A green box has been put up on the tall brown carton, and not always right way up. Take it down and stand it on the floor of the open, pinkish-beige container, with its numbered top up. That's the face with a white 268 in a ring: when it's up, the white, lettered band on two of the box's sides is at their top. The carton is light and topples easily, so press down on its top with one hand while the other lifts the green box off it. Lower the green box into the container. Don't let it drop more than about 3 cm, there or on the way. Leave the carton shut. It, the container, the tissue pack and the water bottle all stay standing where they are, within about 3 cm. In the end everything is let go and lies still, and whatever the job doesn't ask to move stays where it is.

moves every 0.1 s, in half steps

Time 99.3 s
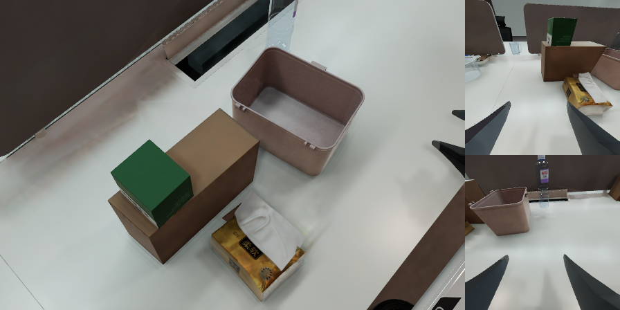C562 R598676355425536556562508578088 L498667257439524575577497564089

R477492496499496498460 L499494507
R455484493500492496460 L497490515
R437464493504490498460 L493478520504496503500
R431452499504490500460 L489466522506494506500
R438458499505490502460 L489468517506494506500
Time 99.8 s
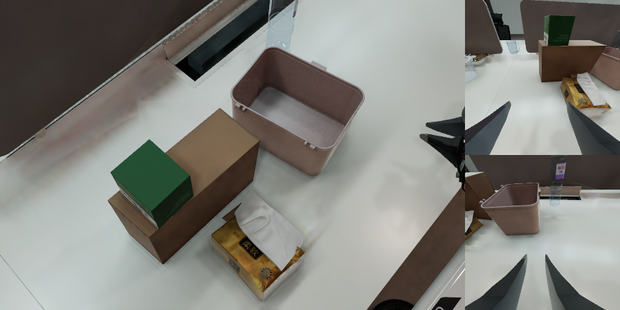C562 R586674352423542548554505584019 L498666261439526575577498563089

R437460498504490500472 L488468520505494504500
R433462493504488498491 L489468522505494504500
R427460492504486498500 L489466526506494503500
R452472496502492499500 L491472516506494503500
R451474495501490497500 L491472516506494503500
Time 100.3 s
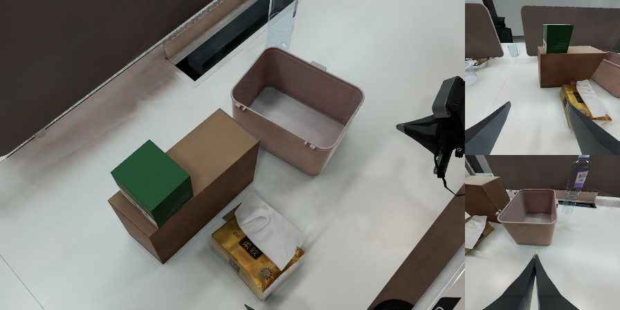C562 R572668350420545540546503589000 L496662266437525574576499565089

R439472492502486495500 L489470522505494504500
R428468489502482495500 L488466527505494504500
R450478491501486497500 L492470518506496503500
R450480488500486496500 L493472520505496502500
R438478486500482491500 L491472525504494503500
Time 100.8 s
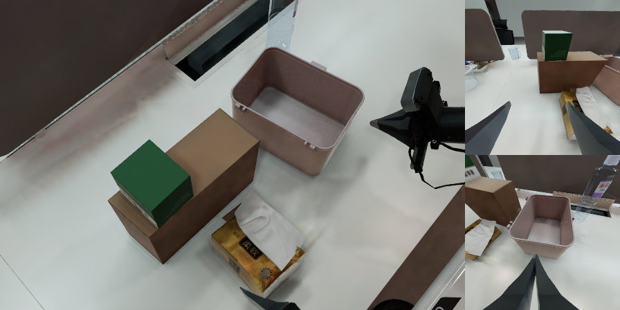C562 R558663349419550531536501593000 L495658271435524572574499567089

R427470483500480491500 L489466531504494503500
R451480486502484495500 L490472519505494502500
R451484486501484493500 L490472519505494502500
R440482485500482491500 L489472526504494503500
R429474482500478491500 L489466531505494504500
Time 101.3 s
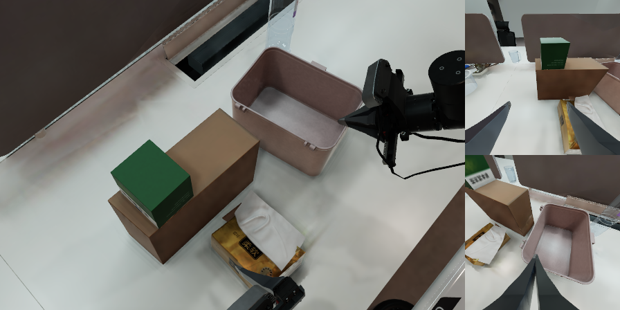C562 R543658346419555520524499597000 L493654277433523570572500569089

R451484486499484494500 L491474521505496504500
R453486485499484494500 L491474521504496503500
R440484482500482491500 L491472525504494503500
R428476480500478491500 L489468531504494503500
R451484486501482493500 L491476521504496503500
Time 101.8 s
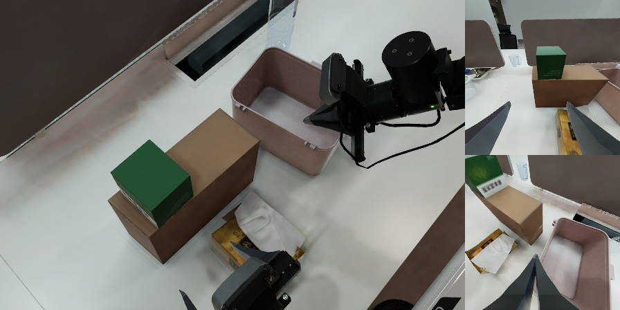C562 R529654344420560510511499599000 L492649284431522569571500571089

R453490485500482491500 L493476520504496503500
R440488482499482489500 L493474524504494503500
R429484479498478492500 L490468528504494503500
R454490482499484494500 L492474518504496503500
R455494484498484492500 L492478518503496501500
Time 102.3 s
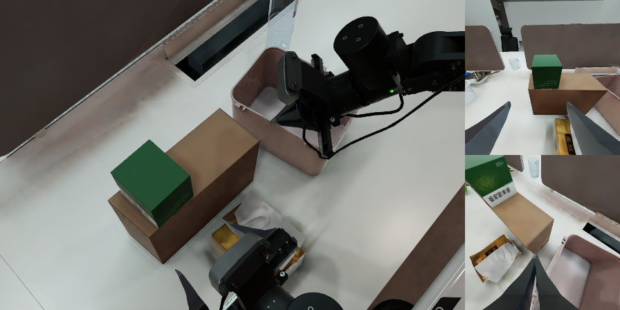C562 R515652342424565500499499600000 L490645289429520568569501572089

R440492482500482491500 L492478523503494501500
R431492478500480491500 L491474525503494501500
R457496480499484494500 L493482517
R465500482499486494500 L494484515
R461498487499488494500 L494486515501496502500
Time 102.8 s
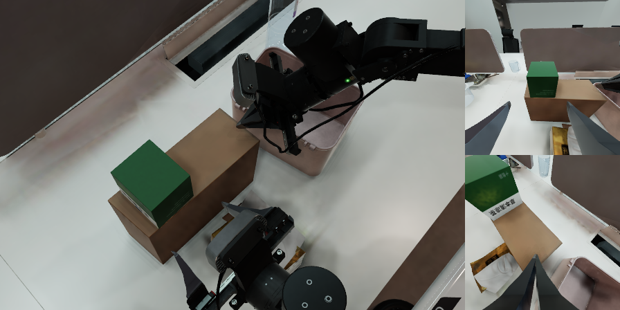C562 R501651340428569492488500599000 L489641295428519567568500573089

R462502484499488494500 L493484513
R473504483497488495500 L494486510
R478500485498490496500 L496486509
R482498487498492496500 L497490506
R487498489499494498500 L496492505
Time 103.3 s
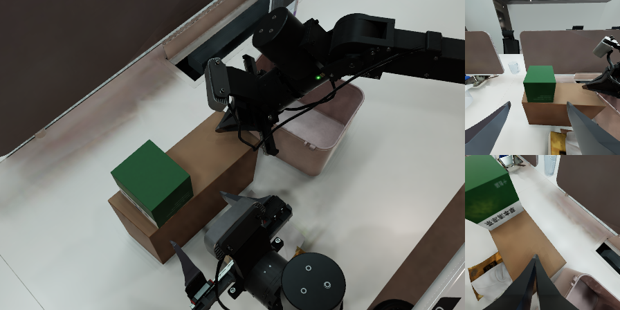C562 R494653338431571487483501599000 L489639297427519566567500574089

R496498489 L493498504
R500496491 L491504505
R501492493 L492506507
R501492493 L490504507
R501492493 L494502506
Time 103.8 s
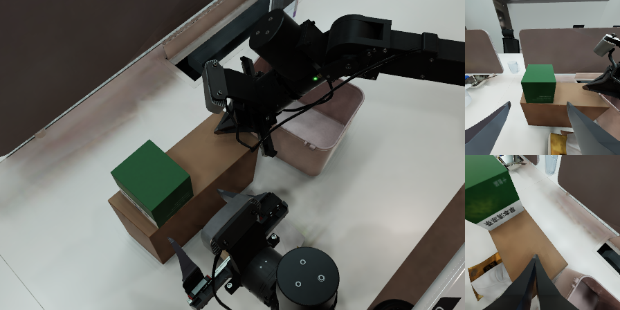C562 R494653338431572487482501598000 L488641299427519566567500574089

R501492493
R501494493
R501494493
R501494493
R501494493
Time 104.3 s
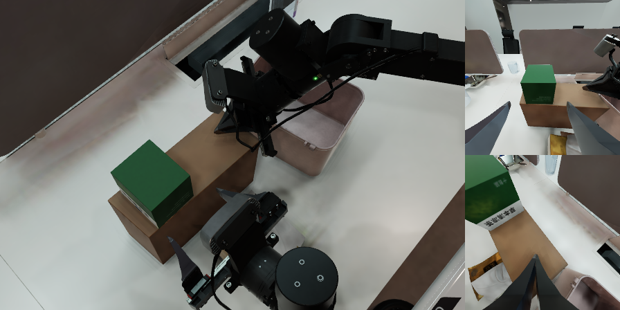C562 R494653338431571487482501598000 L487641299427519566567500574089

R501494493
R501494493
R501494493
R501494493
R500496496
R499496498
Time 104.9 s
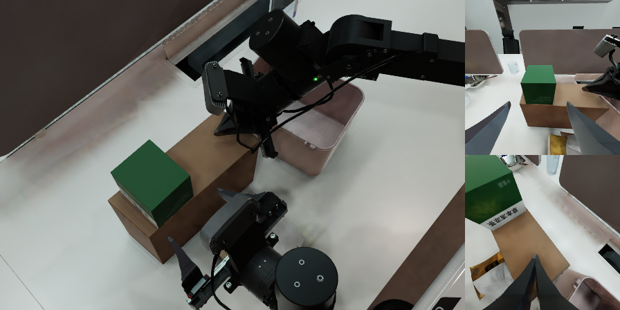C562 R494653337431571486481501598000 L487640299427519566567500574089

hold
hold
hold
hold
R506510499 L481502515
R512520498 L462504530
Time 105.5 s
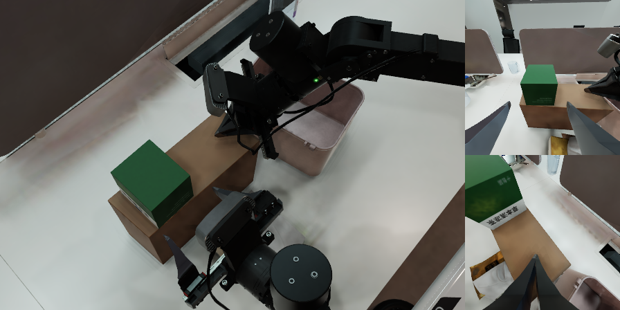C562 R494654337432572486481502598000 L485642300427519566567500574089

R509526500 L457502537
R501520502 L465498535
R501526502 L471498530
R503526501 L482496517
R505526502499500494500 L485494515
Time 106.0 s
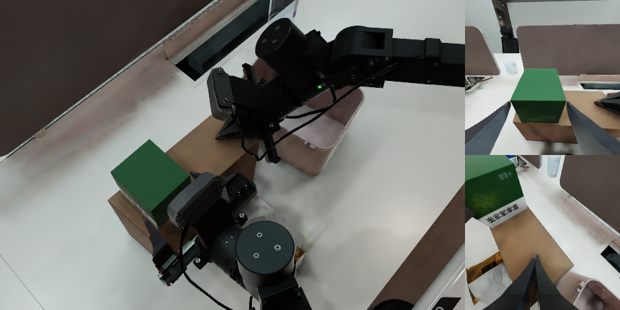C562 R494655337429568485480501598000 L478643307427520566567500574089

R508526502501502493500 L485494515
R508524502500502491500 L485496515
R508526502500502491500 L487496514
R508526502500502491500 L489496513
R508526502500502491500 L488496511
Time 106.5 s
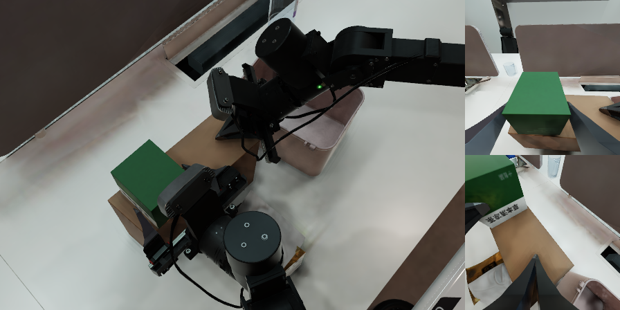C562 R494655337429568485480501598000 L475644310427520566567500574089

R508526502500502491500 L488496511
R508526502500502491500 L490494510
R508526502500502491500 L495492507501500502466
R508526502500502491500 L499492503501500502466
R508524502501502493500 L498492501501500502479
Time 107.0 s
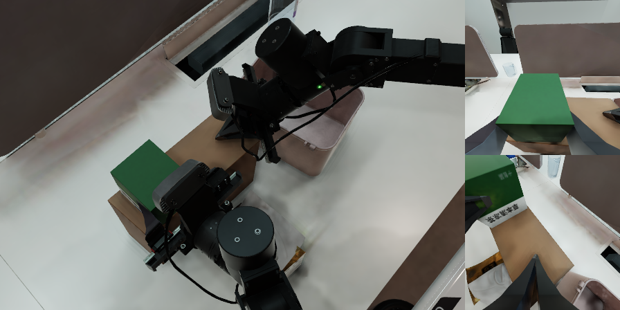C562 R494655337428568485480501598000 L473644311427520566567501574066

R508522502501502493500 L498494501503500501489
R507520501501502493500 L500494500503500501490
R507522501501502493500 L500494500503500501490
R507520501501502493500 L500494500
R507520501501502493500 L500494500
R507522501501502493500 L500494500
R507522501501502493500 L498494501
R508520502501502493500 L500494500
R507520501501500493500 L500494500
R507520501501502493500 L500494500
R507522501501502493500 L500494500
R508520502501502493500 L500494500
R508520502501502493500 L500494500
R507522501501502493500 L500496500
R507522501501502493500 L500496500
R507520501501502493500 L500496500
R507520501501502493500 L500496500
R507524501501502493500 L500484500
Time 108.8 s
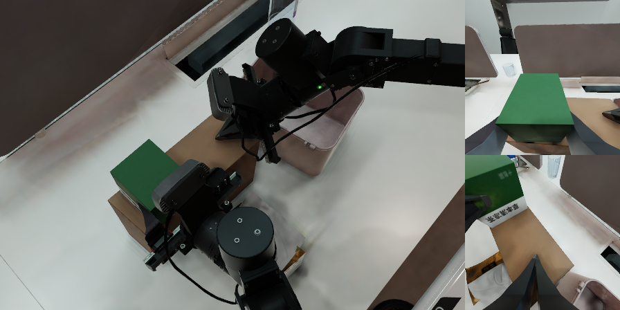C562 R494655337428568485480500598000 L473644311428519566568500574066

R507526501501502493500 L498472501
R507526501501502493500 L506456490
R508524502500502491500 L512448480
R508524502500502491500 L518454479499498485490
R507526501500502491500 L520464482498496471490
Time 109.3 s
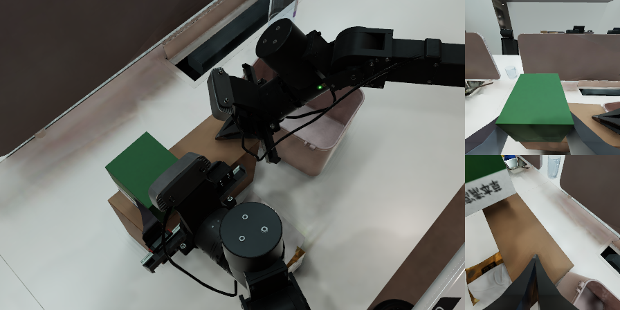C562 R494655337428568485480500598000 L475633308428521566567497574066

R507498501500502491500 L525480487497496461490
R507472501500502491500 L526490488496496455490
R513458500500500496540 L527498492495498453490
R515444499502498504540 L531500494497498452490
R513434500505496513540 L533504498497498452490
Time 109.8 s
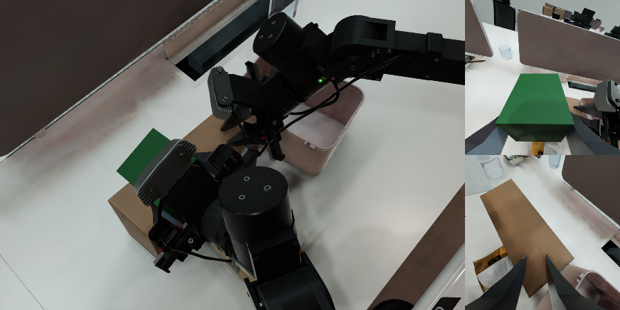C562 R497655336434574485481503598030 L480628307436542565562477575066

R517426498507494517540 L534510500495498453490
R520426496508492519540 L536516503495498453490
R524436494506490519531 L536516503495498453490
R526442493507490521515 L535516506497496452490
R526442493508490523505 L535518506497496452490
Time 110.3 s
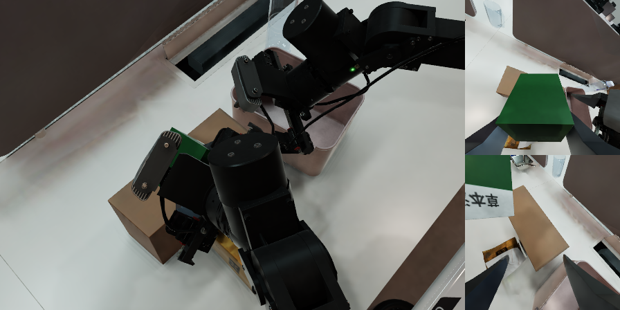C562 R505646335431571484475497597087 L489629309457564563547456577066

R527442490509488525500 L535520506497496452490
R527444490509488525500 L535520506495498453490
R527446492509488525500 L535520506495498453490
R529448491510486527500 L536520508495498453490
R531448490510486527500 L536520508497498452490
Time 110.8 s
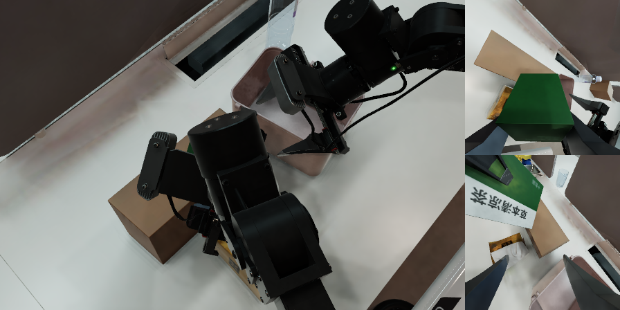C562 R514641333426565482468489594088 L496632312481576562527443578066

R530448488510486527500 L538520507497496452490
R530448488509486525500 L538520507495496453490
R531450490509488525500 L539518508495498453490
R531452490511488524500 L539518508497498452490
R530452488511488524500 L541518508497498452490
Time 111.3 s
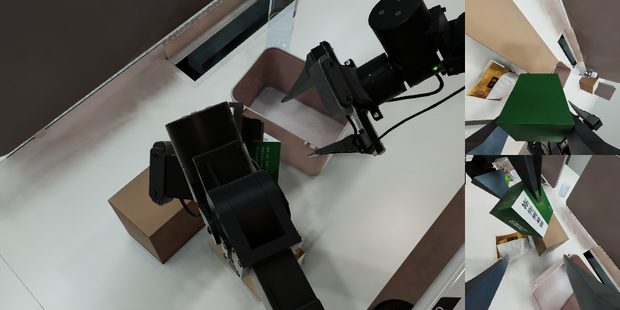C562 R524637330422558479461480590088 L503635315507579561503439579066

R530452488509486525500 L541516508497498452490
R533452489509486525500 L541514508497500452490
R531454490509486525500 L539512508498500451490
R530454488511488524500 L541510508497500449490
R530454488511488524500 L540510506497498449490
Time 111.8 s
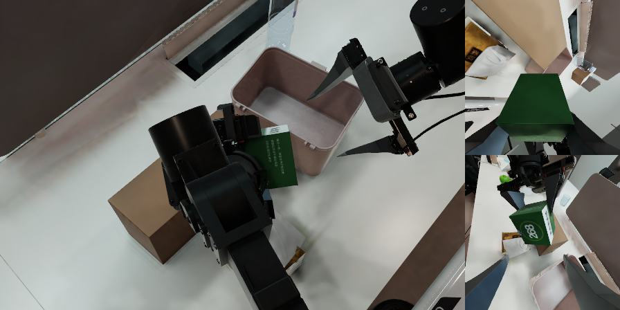C562 R533633328418552476456470585088 L511638318532572561480442579066

R530454488510488522500 L540510506497498449490
R528456489510488522500 L538508507497500449490
R527460490509488520500 L536506508498500451490
R514464492505492518500 L526504502497500465490
R512466493504494516500 L523500501498500467490
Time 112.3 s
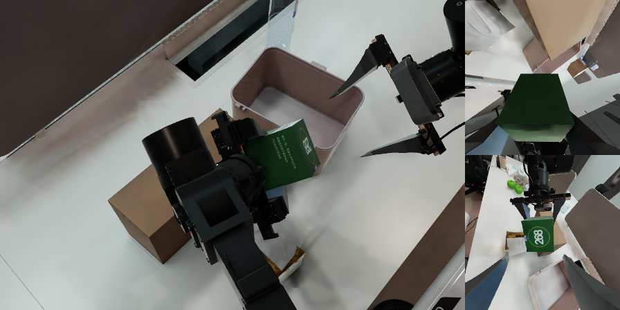C562 R539630326416547473453463581088 L516640320551560562462451579066

R515466494504494516500 L523500501499502464490
R515466494504492516500 L523500501499502464490
R502474495505494513500 L518498499498502476490
R493482495504496511500 L512496498500502487490
R490488494502498512500 L510496497500502491490
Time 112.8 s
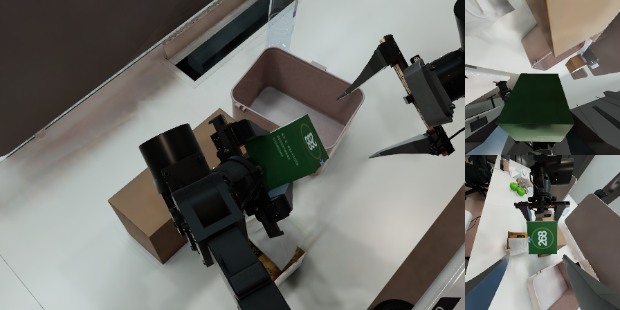C562 R541629326415545471452461579088 L518640321558553563455456578066

R488490495501498511500 L509498495500502491490
R487486498503498510500 L511496494498504492490
R491480500503500510500 L511496494498504492490
R494478501503500510500 L511494494498504492490
R496476500504500511500 L511496494498504492490
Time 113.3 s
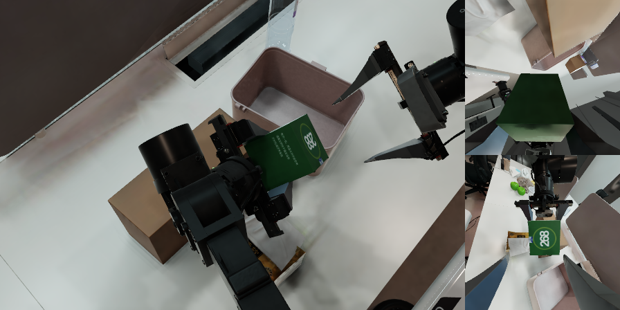C562 R540631325416545470452461578088 L518640321558553563455457578066

R496476500503500510500 L511496494498504492490
R496476500503500510500 L511498494500502491490
R496474500503500510500 L511498494500502491490
R496474500501500511500 L511496494498504492490
R496474500501500511500 L511492494498504492490
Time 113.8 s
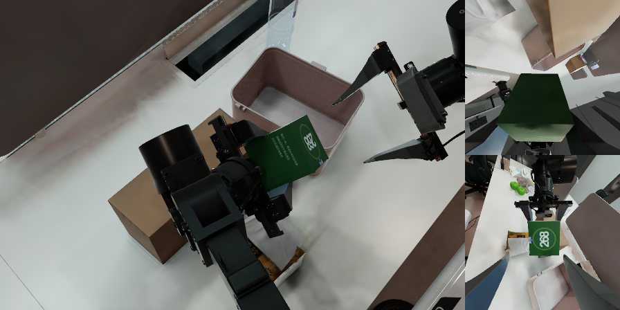C562 R540631325416545470452461578088 L518641321558553562455457578066

R496474500501500511500 L511492494498504492490
R496476500503500510500 L511496494498504492490
R497476499503500510500 L511496494498502492490
R497476499503500510500 L511496494500502491490
R496476502501500511500 L511498494500504491490
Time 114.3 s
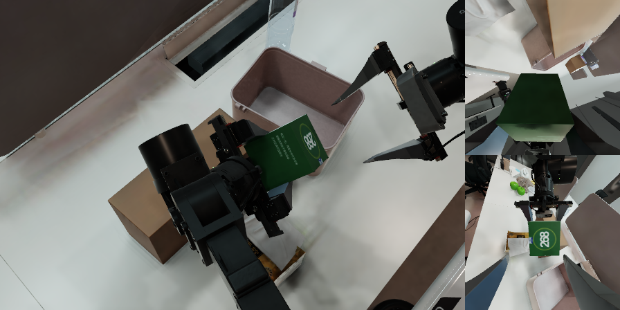C562 R540631325415545471452460578088 L518641321558553562455457578066

R496474502501500511500 L511494494501504493490
R498474501501500511500 L512492493499504494490
R497474499501500511500 L510494493499502494490
R497474499501500511500 L510494493498502492490
R492476502502498512500 L510494493498502492490
R487480505500498513500 L511494494499504494490
R484482504501498515500 L511494494499504494490
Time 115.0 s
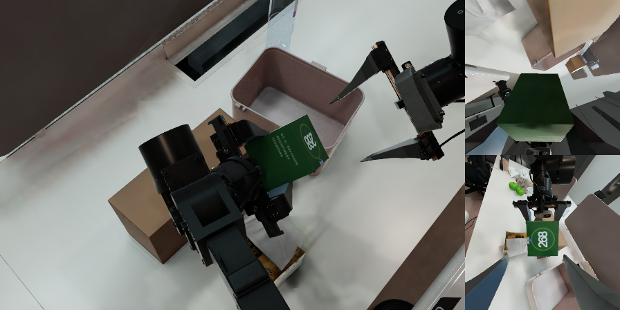C562 R539632326415543471453460578088 L518641321558552562454457578066

R483484502501498515500 L510494493499502494490
R483482502500496516500 L510496493498502492490
R488478502501496515500 L511496494498502492490
R493476499500498513500 L511494494499504494490
R496474497501498511500 L510494493499504494490
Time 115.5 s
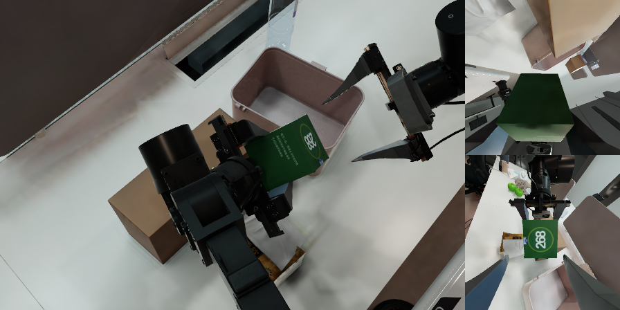C562 R537633327414541470454458578088 L518641321558552562454457578066

R496474497501498511500 L510494493499502494490
R496474497500498509500 L511496494499502494490
R496474497501498511500 L511496494499502494490
R498474496500498509500 L508494493499502494490
R498474496501498511500 L508494493499502494490
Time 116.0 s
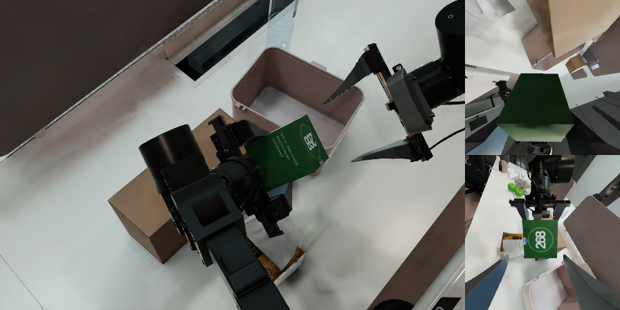C562 R537634327414541470454458578088 L518641321558552562455457578066

R498474496501498511500 L510494493499504494490
R496474497500498509500 L510494493499504494490
R496472497501498511500 L510494493498502492490
R498474496501498511500 L511494494498502492490
R496472497501498511500 L511494494499502494490
R496472497501498511500 L511494494499502494490
R485482501499498514500 L508494493499502494490
R473490505499496519500 L508494493499502494490
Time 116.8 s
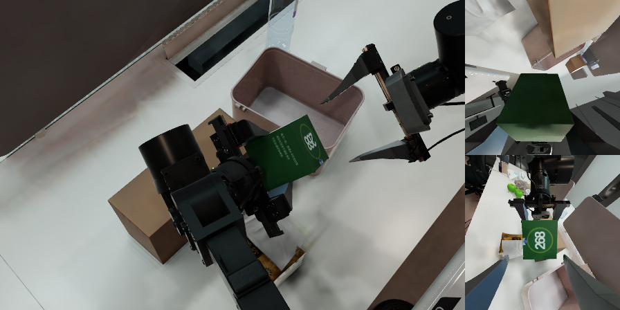C562 R535635327413539470454458578088 L518641321558552562454457578066

R462494500501496518500 L510494493499504494490
R461488492501498515500 L510494493499504494490
R463480486500498513500 L510494493499502494490
R477474495501500511500 L511494494499502494490
R480474497501502511500 L511494494499502494490
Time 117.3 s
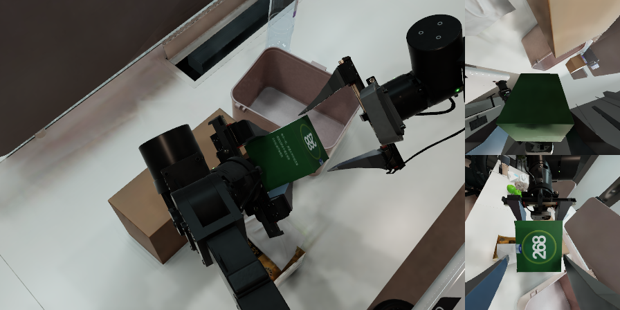C562 R529638325413537468454458578088 L518641321558552562455457578066

R480474497502502512500 L508494493499502494490
R477476496501500511500 L508494493499502494490
R478474498501500511500 L510494493499504494490
R480474497501500511500 L511494494499504494490
R480474497502500512500 L511494494498502492490
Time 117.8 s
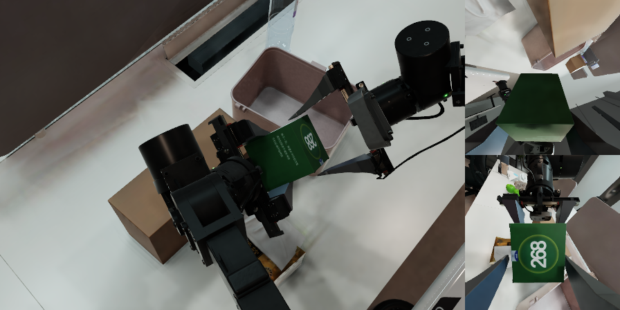C562 R525640324413537468453458578088 L518641321558552562455457578066

R482474496502502512500 L511496494498502492490
R486470499501502511467 L509496495499502494490
R491468500501500511467 L508496493499502494490
R495470498501498511480 L508496493499502494490
R495472496501498511490 L509494495499502494490
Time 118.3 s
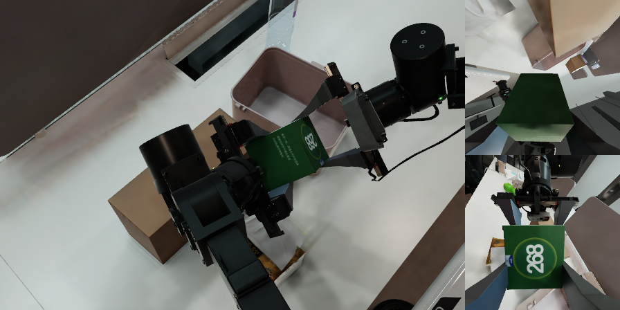C562 R524640324412537470455457578066 L518641321558552562455457578066

R495472496501498511490 L509494495499502494490
R495470496501498511490 L509494495499502494490
R495470496501498511490 L508494493499502494490
R495470496501498511490 L508494493499502494490
R495472496501498511490 L509494495499502494490
R495472496501498511490 L509494495499502494490
R495472496501498511490 L509494495499502494490
R495472496501498511490 L508494493499502494490
R495472496500498509490 L508494493499502494490
R496474497500498509490 L509496495499502494490
R498478496500498509490 L507496496499502494490
R496478497500498509490 L507496496499502494490
R496476497500498509490 L507498496499502494490
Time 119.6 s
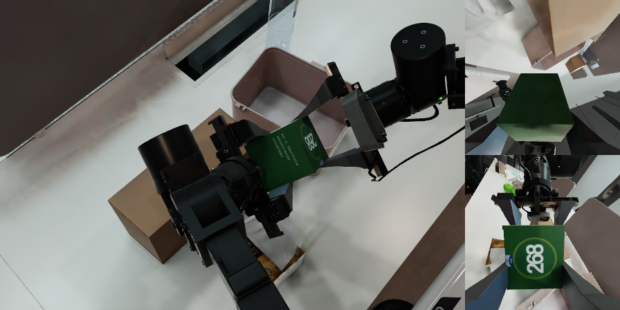C562 R524640324412537470455457578066 L518640321558552562455457578066

R499478498499498507490 L507498496499502494490
R499478498499498507490 L507498496499502494490
R499480498499498507490 L507498496499502494490
R499480498499498507490 L507498496499502494490
R499480498499498507490 L509498495499502494490
R499480498499498507490 L509498495499502494490
R499480498501498506490 L507498496499502494490
R497480499501498506490 L505500497
R497484499501498506490 L505500497
R497486499 L504502498
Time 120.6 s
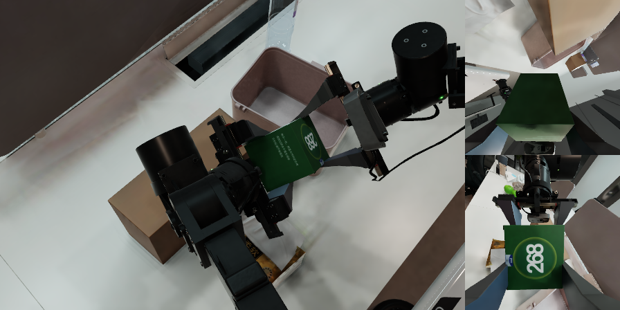C562 R524639324412536469455456578066 L518640321559551563455457578066

R497486499 L504502498
R498486501 L504502498
R498486501 L504502498
R497486499 L504502498
R497486499 L504504498
R498488501 L504504498
R498488501 L504502498
R498486501 L504504498
R498488501 L504504498
R498488501 L504504498496500497523
R498488501 L504504498496500497523
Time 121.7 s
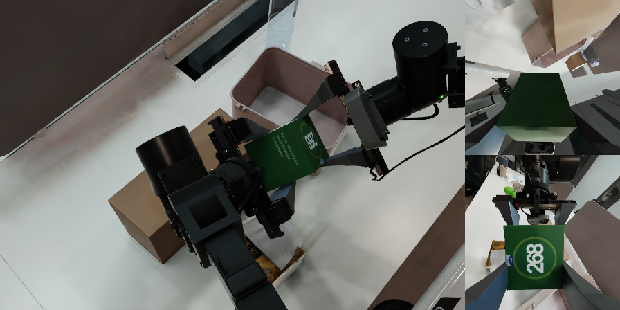C562 R523638324411534468455456578066 L519639320561550562454459578079

R498490501 L502506499498500501515
L496508500
L494508501
L494506501
L494506501
L483496489
L469486476
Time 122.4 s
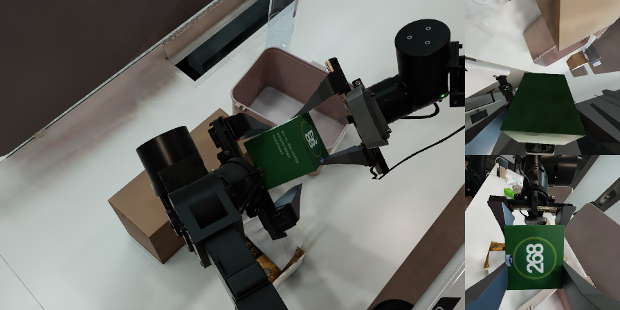C562 R523637324411533468456455577066 L519638319562549562453460579088

L458476461
L452472453
L462480459
R505502518503502494490 L471488459
R510502531507500487490 L472488454
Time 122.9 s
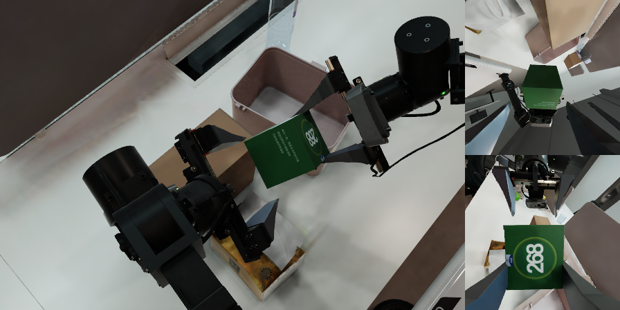C562 R524636326412536469455455577066 L510630310561549563453459578088

R516506550511500478490 L480490451
R518516558512496473490 L486494453
R523528563514496467490 L496500459
R526530565515494465490 L503500460
R520524541510494472490 L504504473
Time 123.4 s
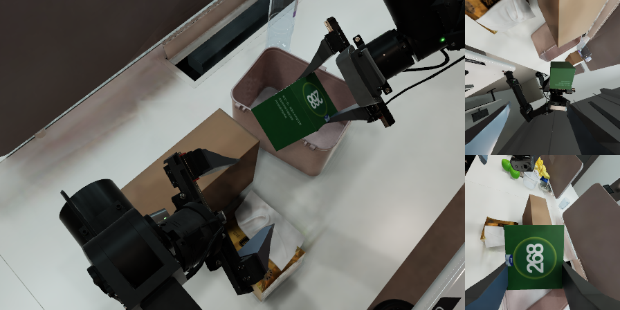C562 R527636341420555475446455571066 L508628301561549562453459578088

R521524543510494472490 L505506477
R522526554512496468490 L508508473
R521526552511498474490 L505508477
R524528548510498472490 L505510479
R521524543508496473490 L507512480
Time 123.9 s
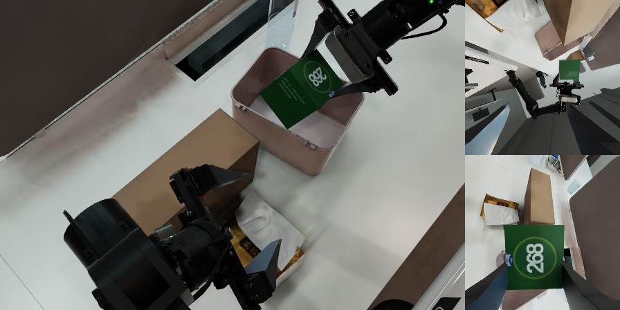C562 R530638353432571479437459566066 L510628296561549562453459578088

R522522545509498475490 L508510482
R519522531505498479490 L504508486
R517520523504498482490 L501508490
R513518520502498483490 L500510491
R513516520503498485490 L501510490
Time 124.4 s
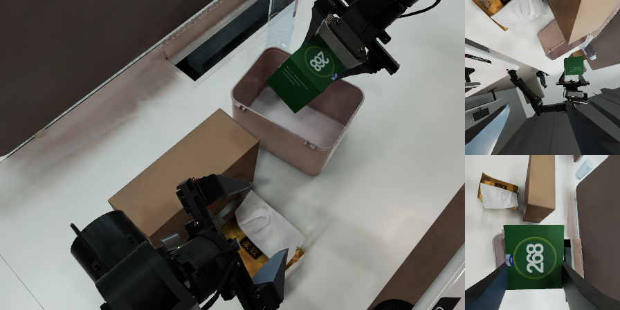C562 R532640361442579483432463563066 L512628293561549562453459578088

R513518516501498486490 L500508491
R512516514500500488490 L501508493
R511516512500500488490 L501508493
R512514514500500488490 L501508493
R512516514500500488490 L499508494
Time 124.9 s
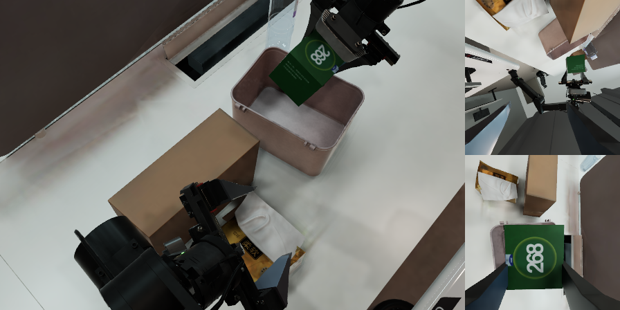C562 R534640365446583486429465561066 L513629292561549562453459578088

R511516508499500489490 L499508494
R507514501496500493490 L497508495
R505512497496500493490 L495508496
R505512497497500495490 L496508497
R507512496497500495490 L496508497
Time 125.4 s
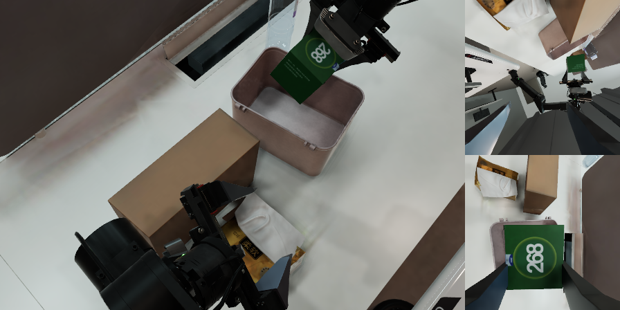C562 R534641366448584486429466561066 L513629292561549562453459578088

R505512497495500496490 L496508497
R505508497 L496508497
R505508497 L496508497
R504508495 L498508496
R504508495 L498508496
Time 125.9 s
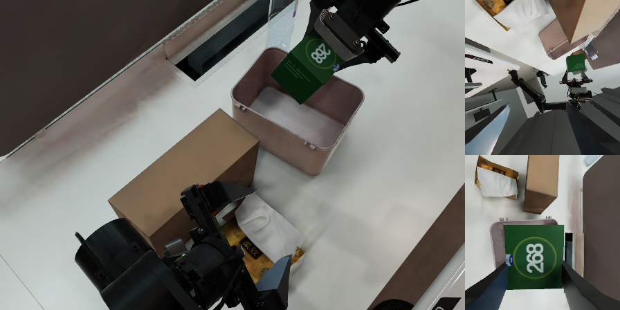C562 R534641366448584486429466561066 L513629292561549562453459578088

R504508495 L496506497
R504508495 L496506497
R504508495 L496506497
R504508495 L496504497
R504508495 L496504497
R503506496 L498506496
R501504497 L499506498
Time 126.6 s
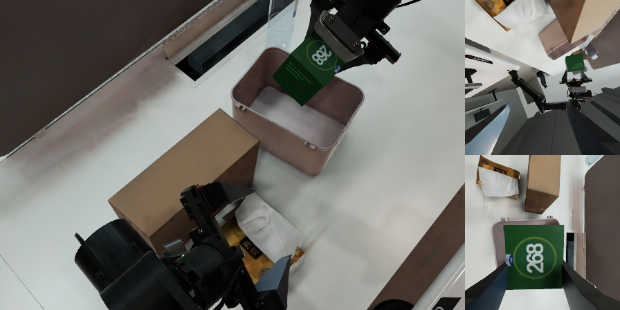C562 R535642366449585485428467561066 L513629292561549562454458578088

L497504499
L496504497
L498504496
L499506498
L499506498
R498530501498498492490 L498506496
R496560505495496487490 L498504496
R495580507495494482490 L499506498
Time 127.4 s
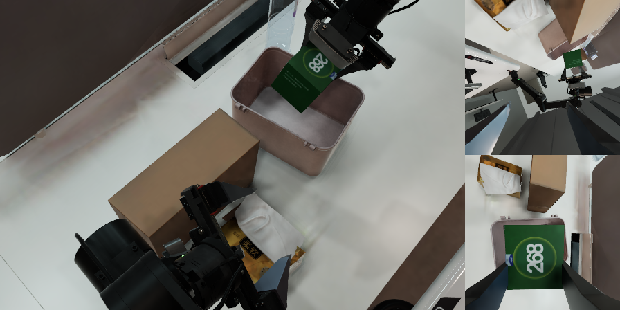C562 R534649366454587482425473561066 L513629292561549562454458578088

R493580508497494481490 L499506498
R493574508498494483490 L498504496
R496574509498494483490 L498504496
R495574507498494483490 L498504496
R497572506498494480490 L499506498
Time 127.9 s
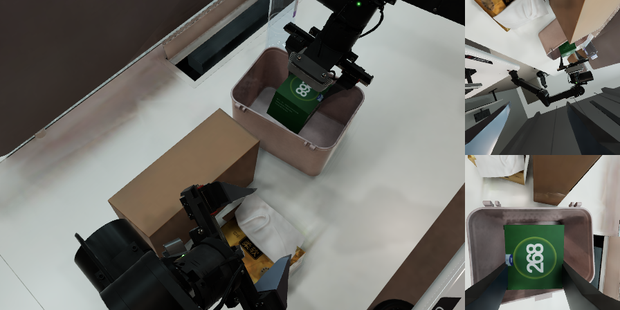C562 R532668368467591475420487558066 L513629292561549562454458578088

R498552505500496484490 L498506496
R501542502500496487490 L498504496
R502536504500496488490 L499504498
R502538504500498488490 L499506498
R503534501501498490490 L498504496
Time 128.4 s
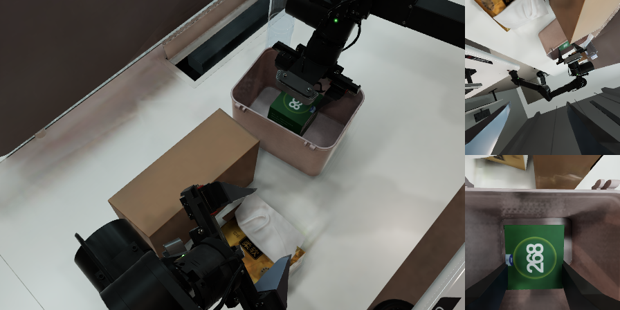C562 R531678369475593472418495557066 L513629292561549562454458578088

R503524501501498493490 L498504496
R501518502501498493490 L499506498
R504518503501498493490 L498506496
R507516501501498493490 L498504496
R505514502501498493490 L499504498
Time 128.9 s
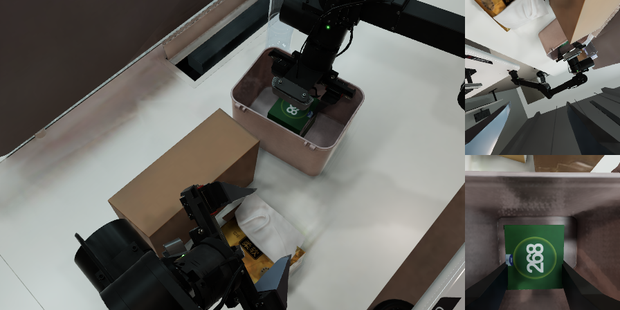C562 R531683369478593471417498556066 L513629292561549562454458578088

R503516501501498493490 L499506498
R504512500502498495490 L498504496
R506506499 L498504496
R504502500 L499506498
R505498502 L499506498
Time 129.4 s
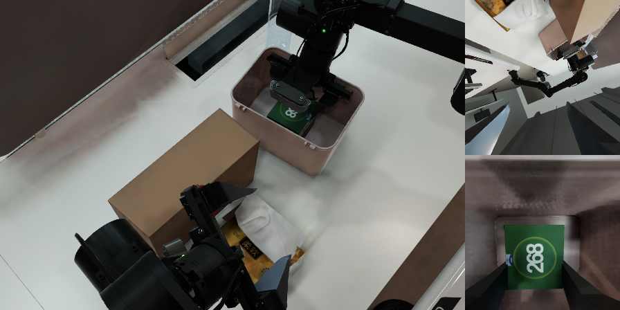C562 R531685369480593470417500555066 L513629292561549562454458578088

R505496502 L498504496
R504496500 L498504496
R504496500 L499506498
R505496502 L498506496
R505496502 L498504496
R504496500 L499504498
R504496500 L499506498
R505496502 L498506496
R505496502 L498504496
R505496502 L499504498
R504496500503500496524 L498506496
R505496502503500496524 L498506496
R504498500503500496516 L499504498
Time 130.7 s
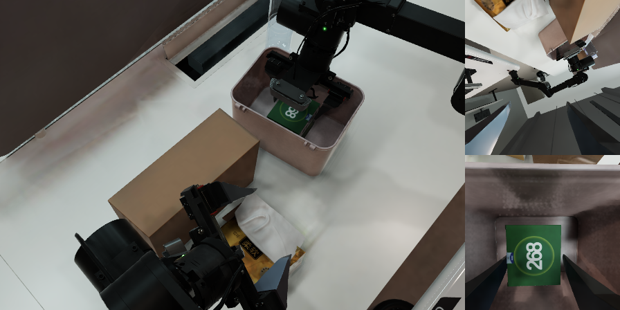C562 R530684369479593471417499555087 L513629292561549562454458578088

R506504499 L499504498
R507504501 L498506496
R507506501 L498506496
R507506501 L498504496
R507482501504500498500 L499504498
R507458501504500500500 L498504496
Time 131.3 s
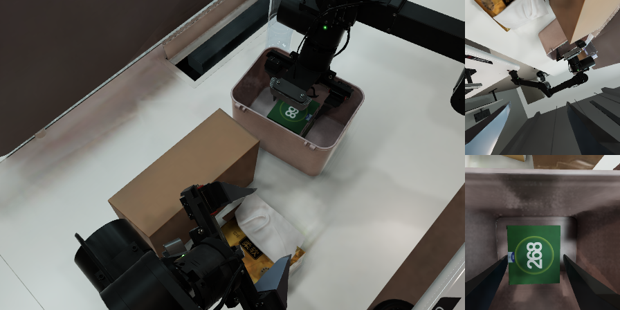C562 R530681369478593471417498555088 L513629292561549562454458578088

R511436499505502504500 L498506496
R516428496505504504500 L499506498
R514446497 L499504498
R513440495503506510500 L498504496
R517442493504508511500 L498506496
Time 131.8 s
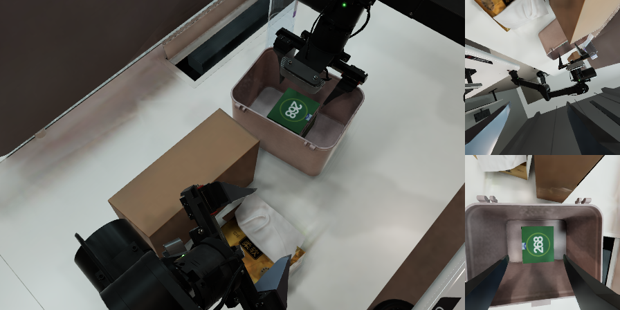C562 R532667368472592474418491557088 L513629292561549562454458578088

R508440498507508517500 L498506496
R501456502506506515500 L499504498
R503470501505506509500 L499504498
R504474500504506507500 L498506496
R506470499505504509500 L498504496
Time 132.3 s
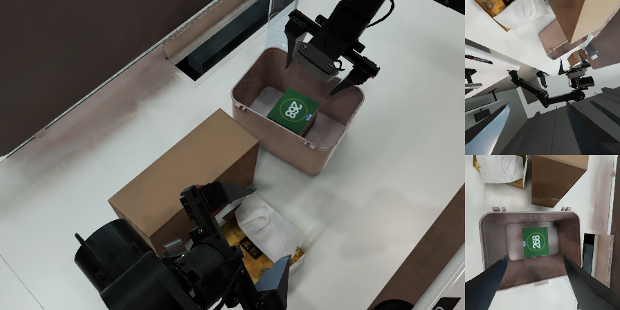C562 R533658368462590479422481559088 L513629292561549562454458578088

R504472500504504507500 L499504498
R504478503503504505500 L498506496
R504484500502504504500 L498504496
R504482500503504505500 L499504498
R504482500503504505500 L499506498
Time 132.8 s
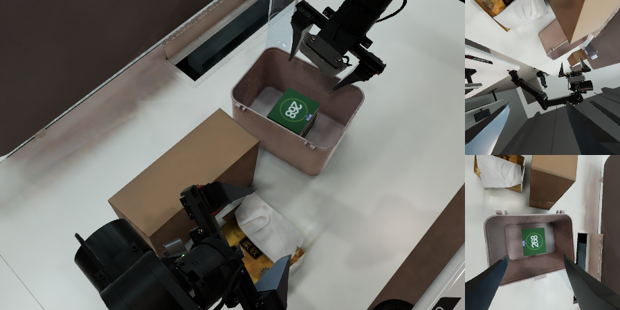C562 R533654367458588480424477560088 L513629292561549562454458578088

R503482501503504505500 L498506496
R503488501 L498504496
R503494501 L499504498
R503498501 L498506496
L498506496
L499504498
R503498501 L499504498
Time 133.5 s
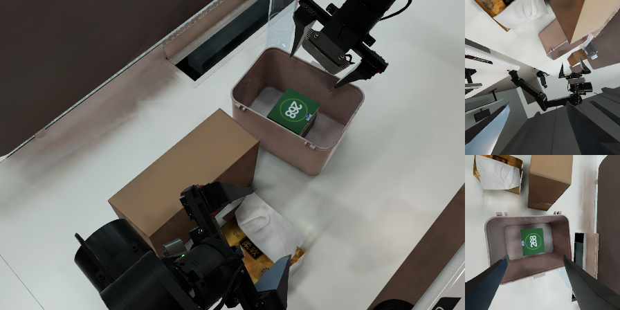C562 R534652367455587482425474561088 L513629292561549562454458578088

L498506496
L498506496
L499504498
L498504496
L498506496
L499504498
L499504498
L498504496
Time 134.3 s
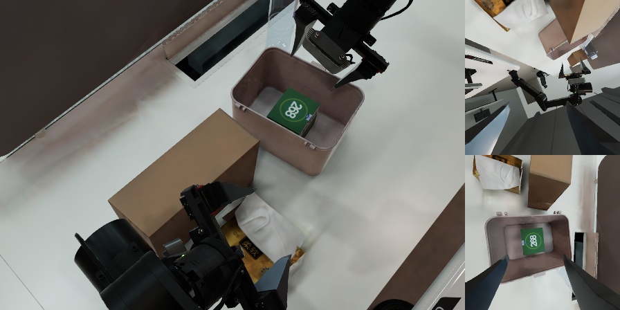C562 R534652367455588482425474561088 L513629292561549562454458578088

L498504496
L499506498
L499506498
L498504496
L498504496
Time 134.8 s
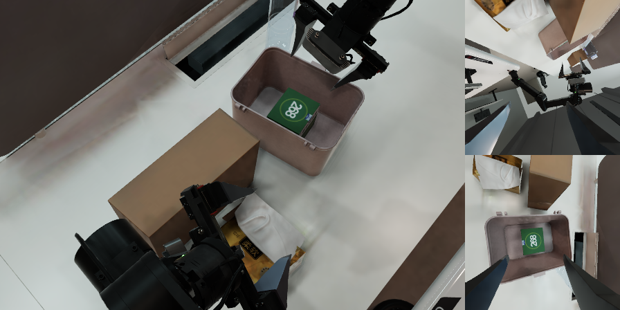C562 R534652367455588482425474561088 L513629292561549562454458578088

L499506498
L499506498
L498504496
L498504496
L499506498
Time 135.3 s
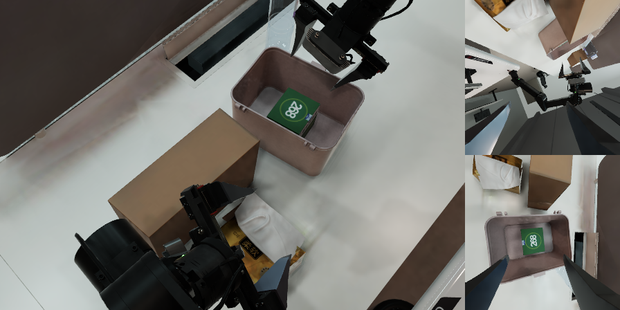C562 R534652367455588482425474561088 L513629292561549562454458578088

L498506496
done
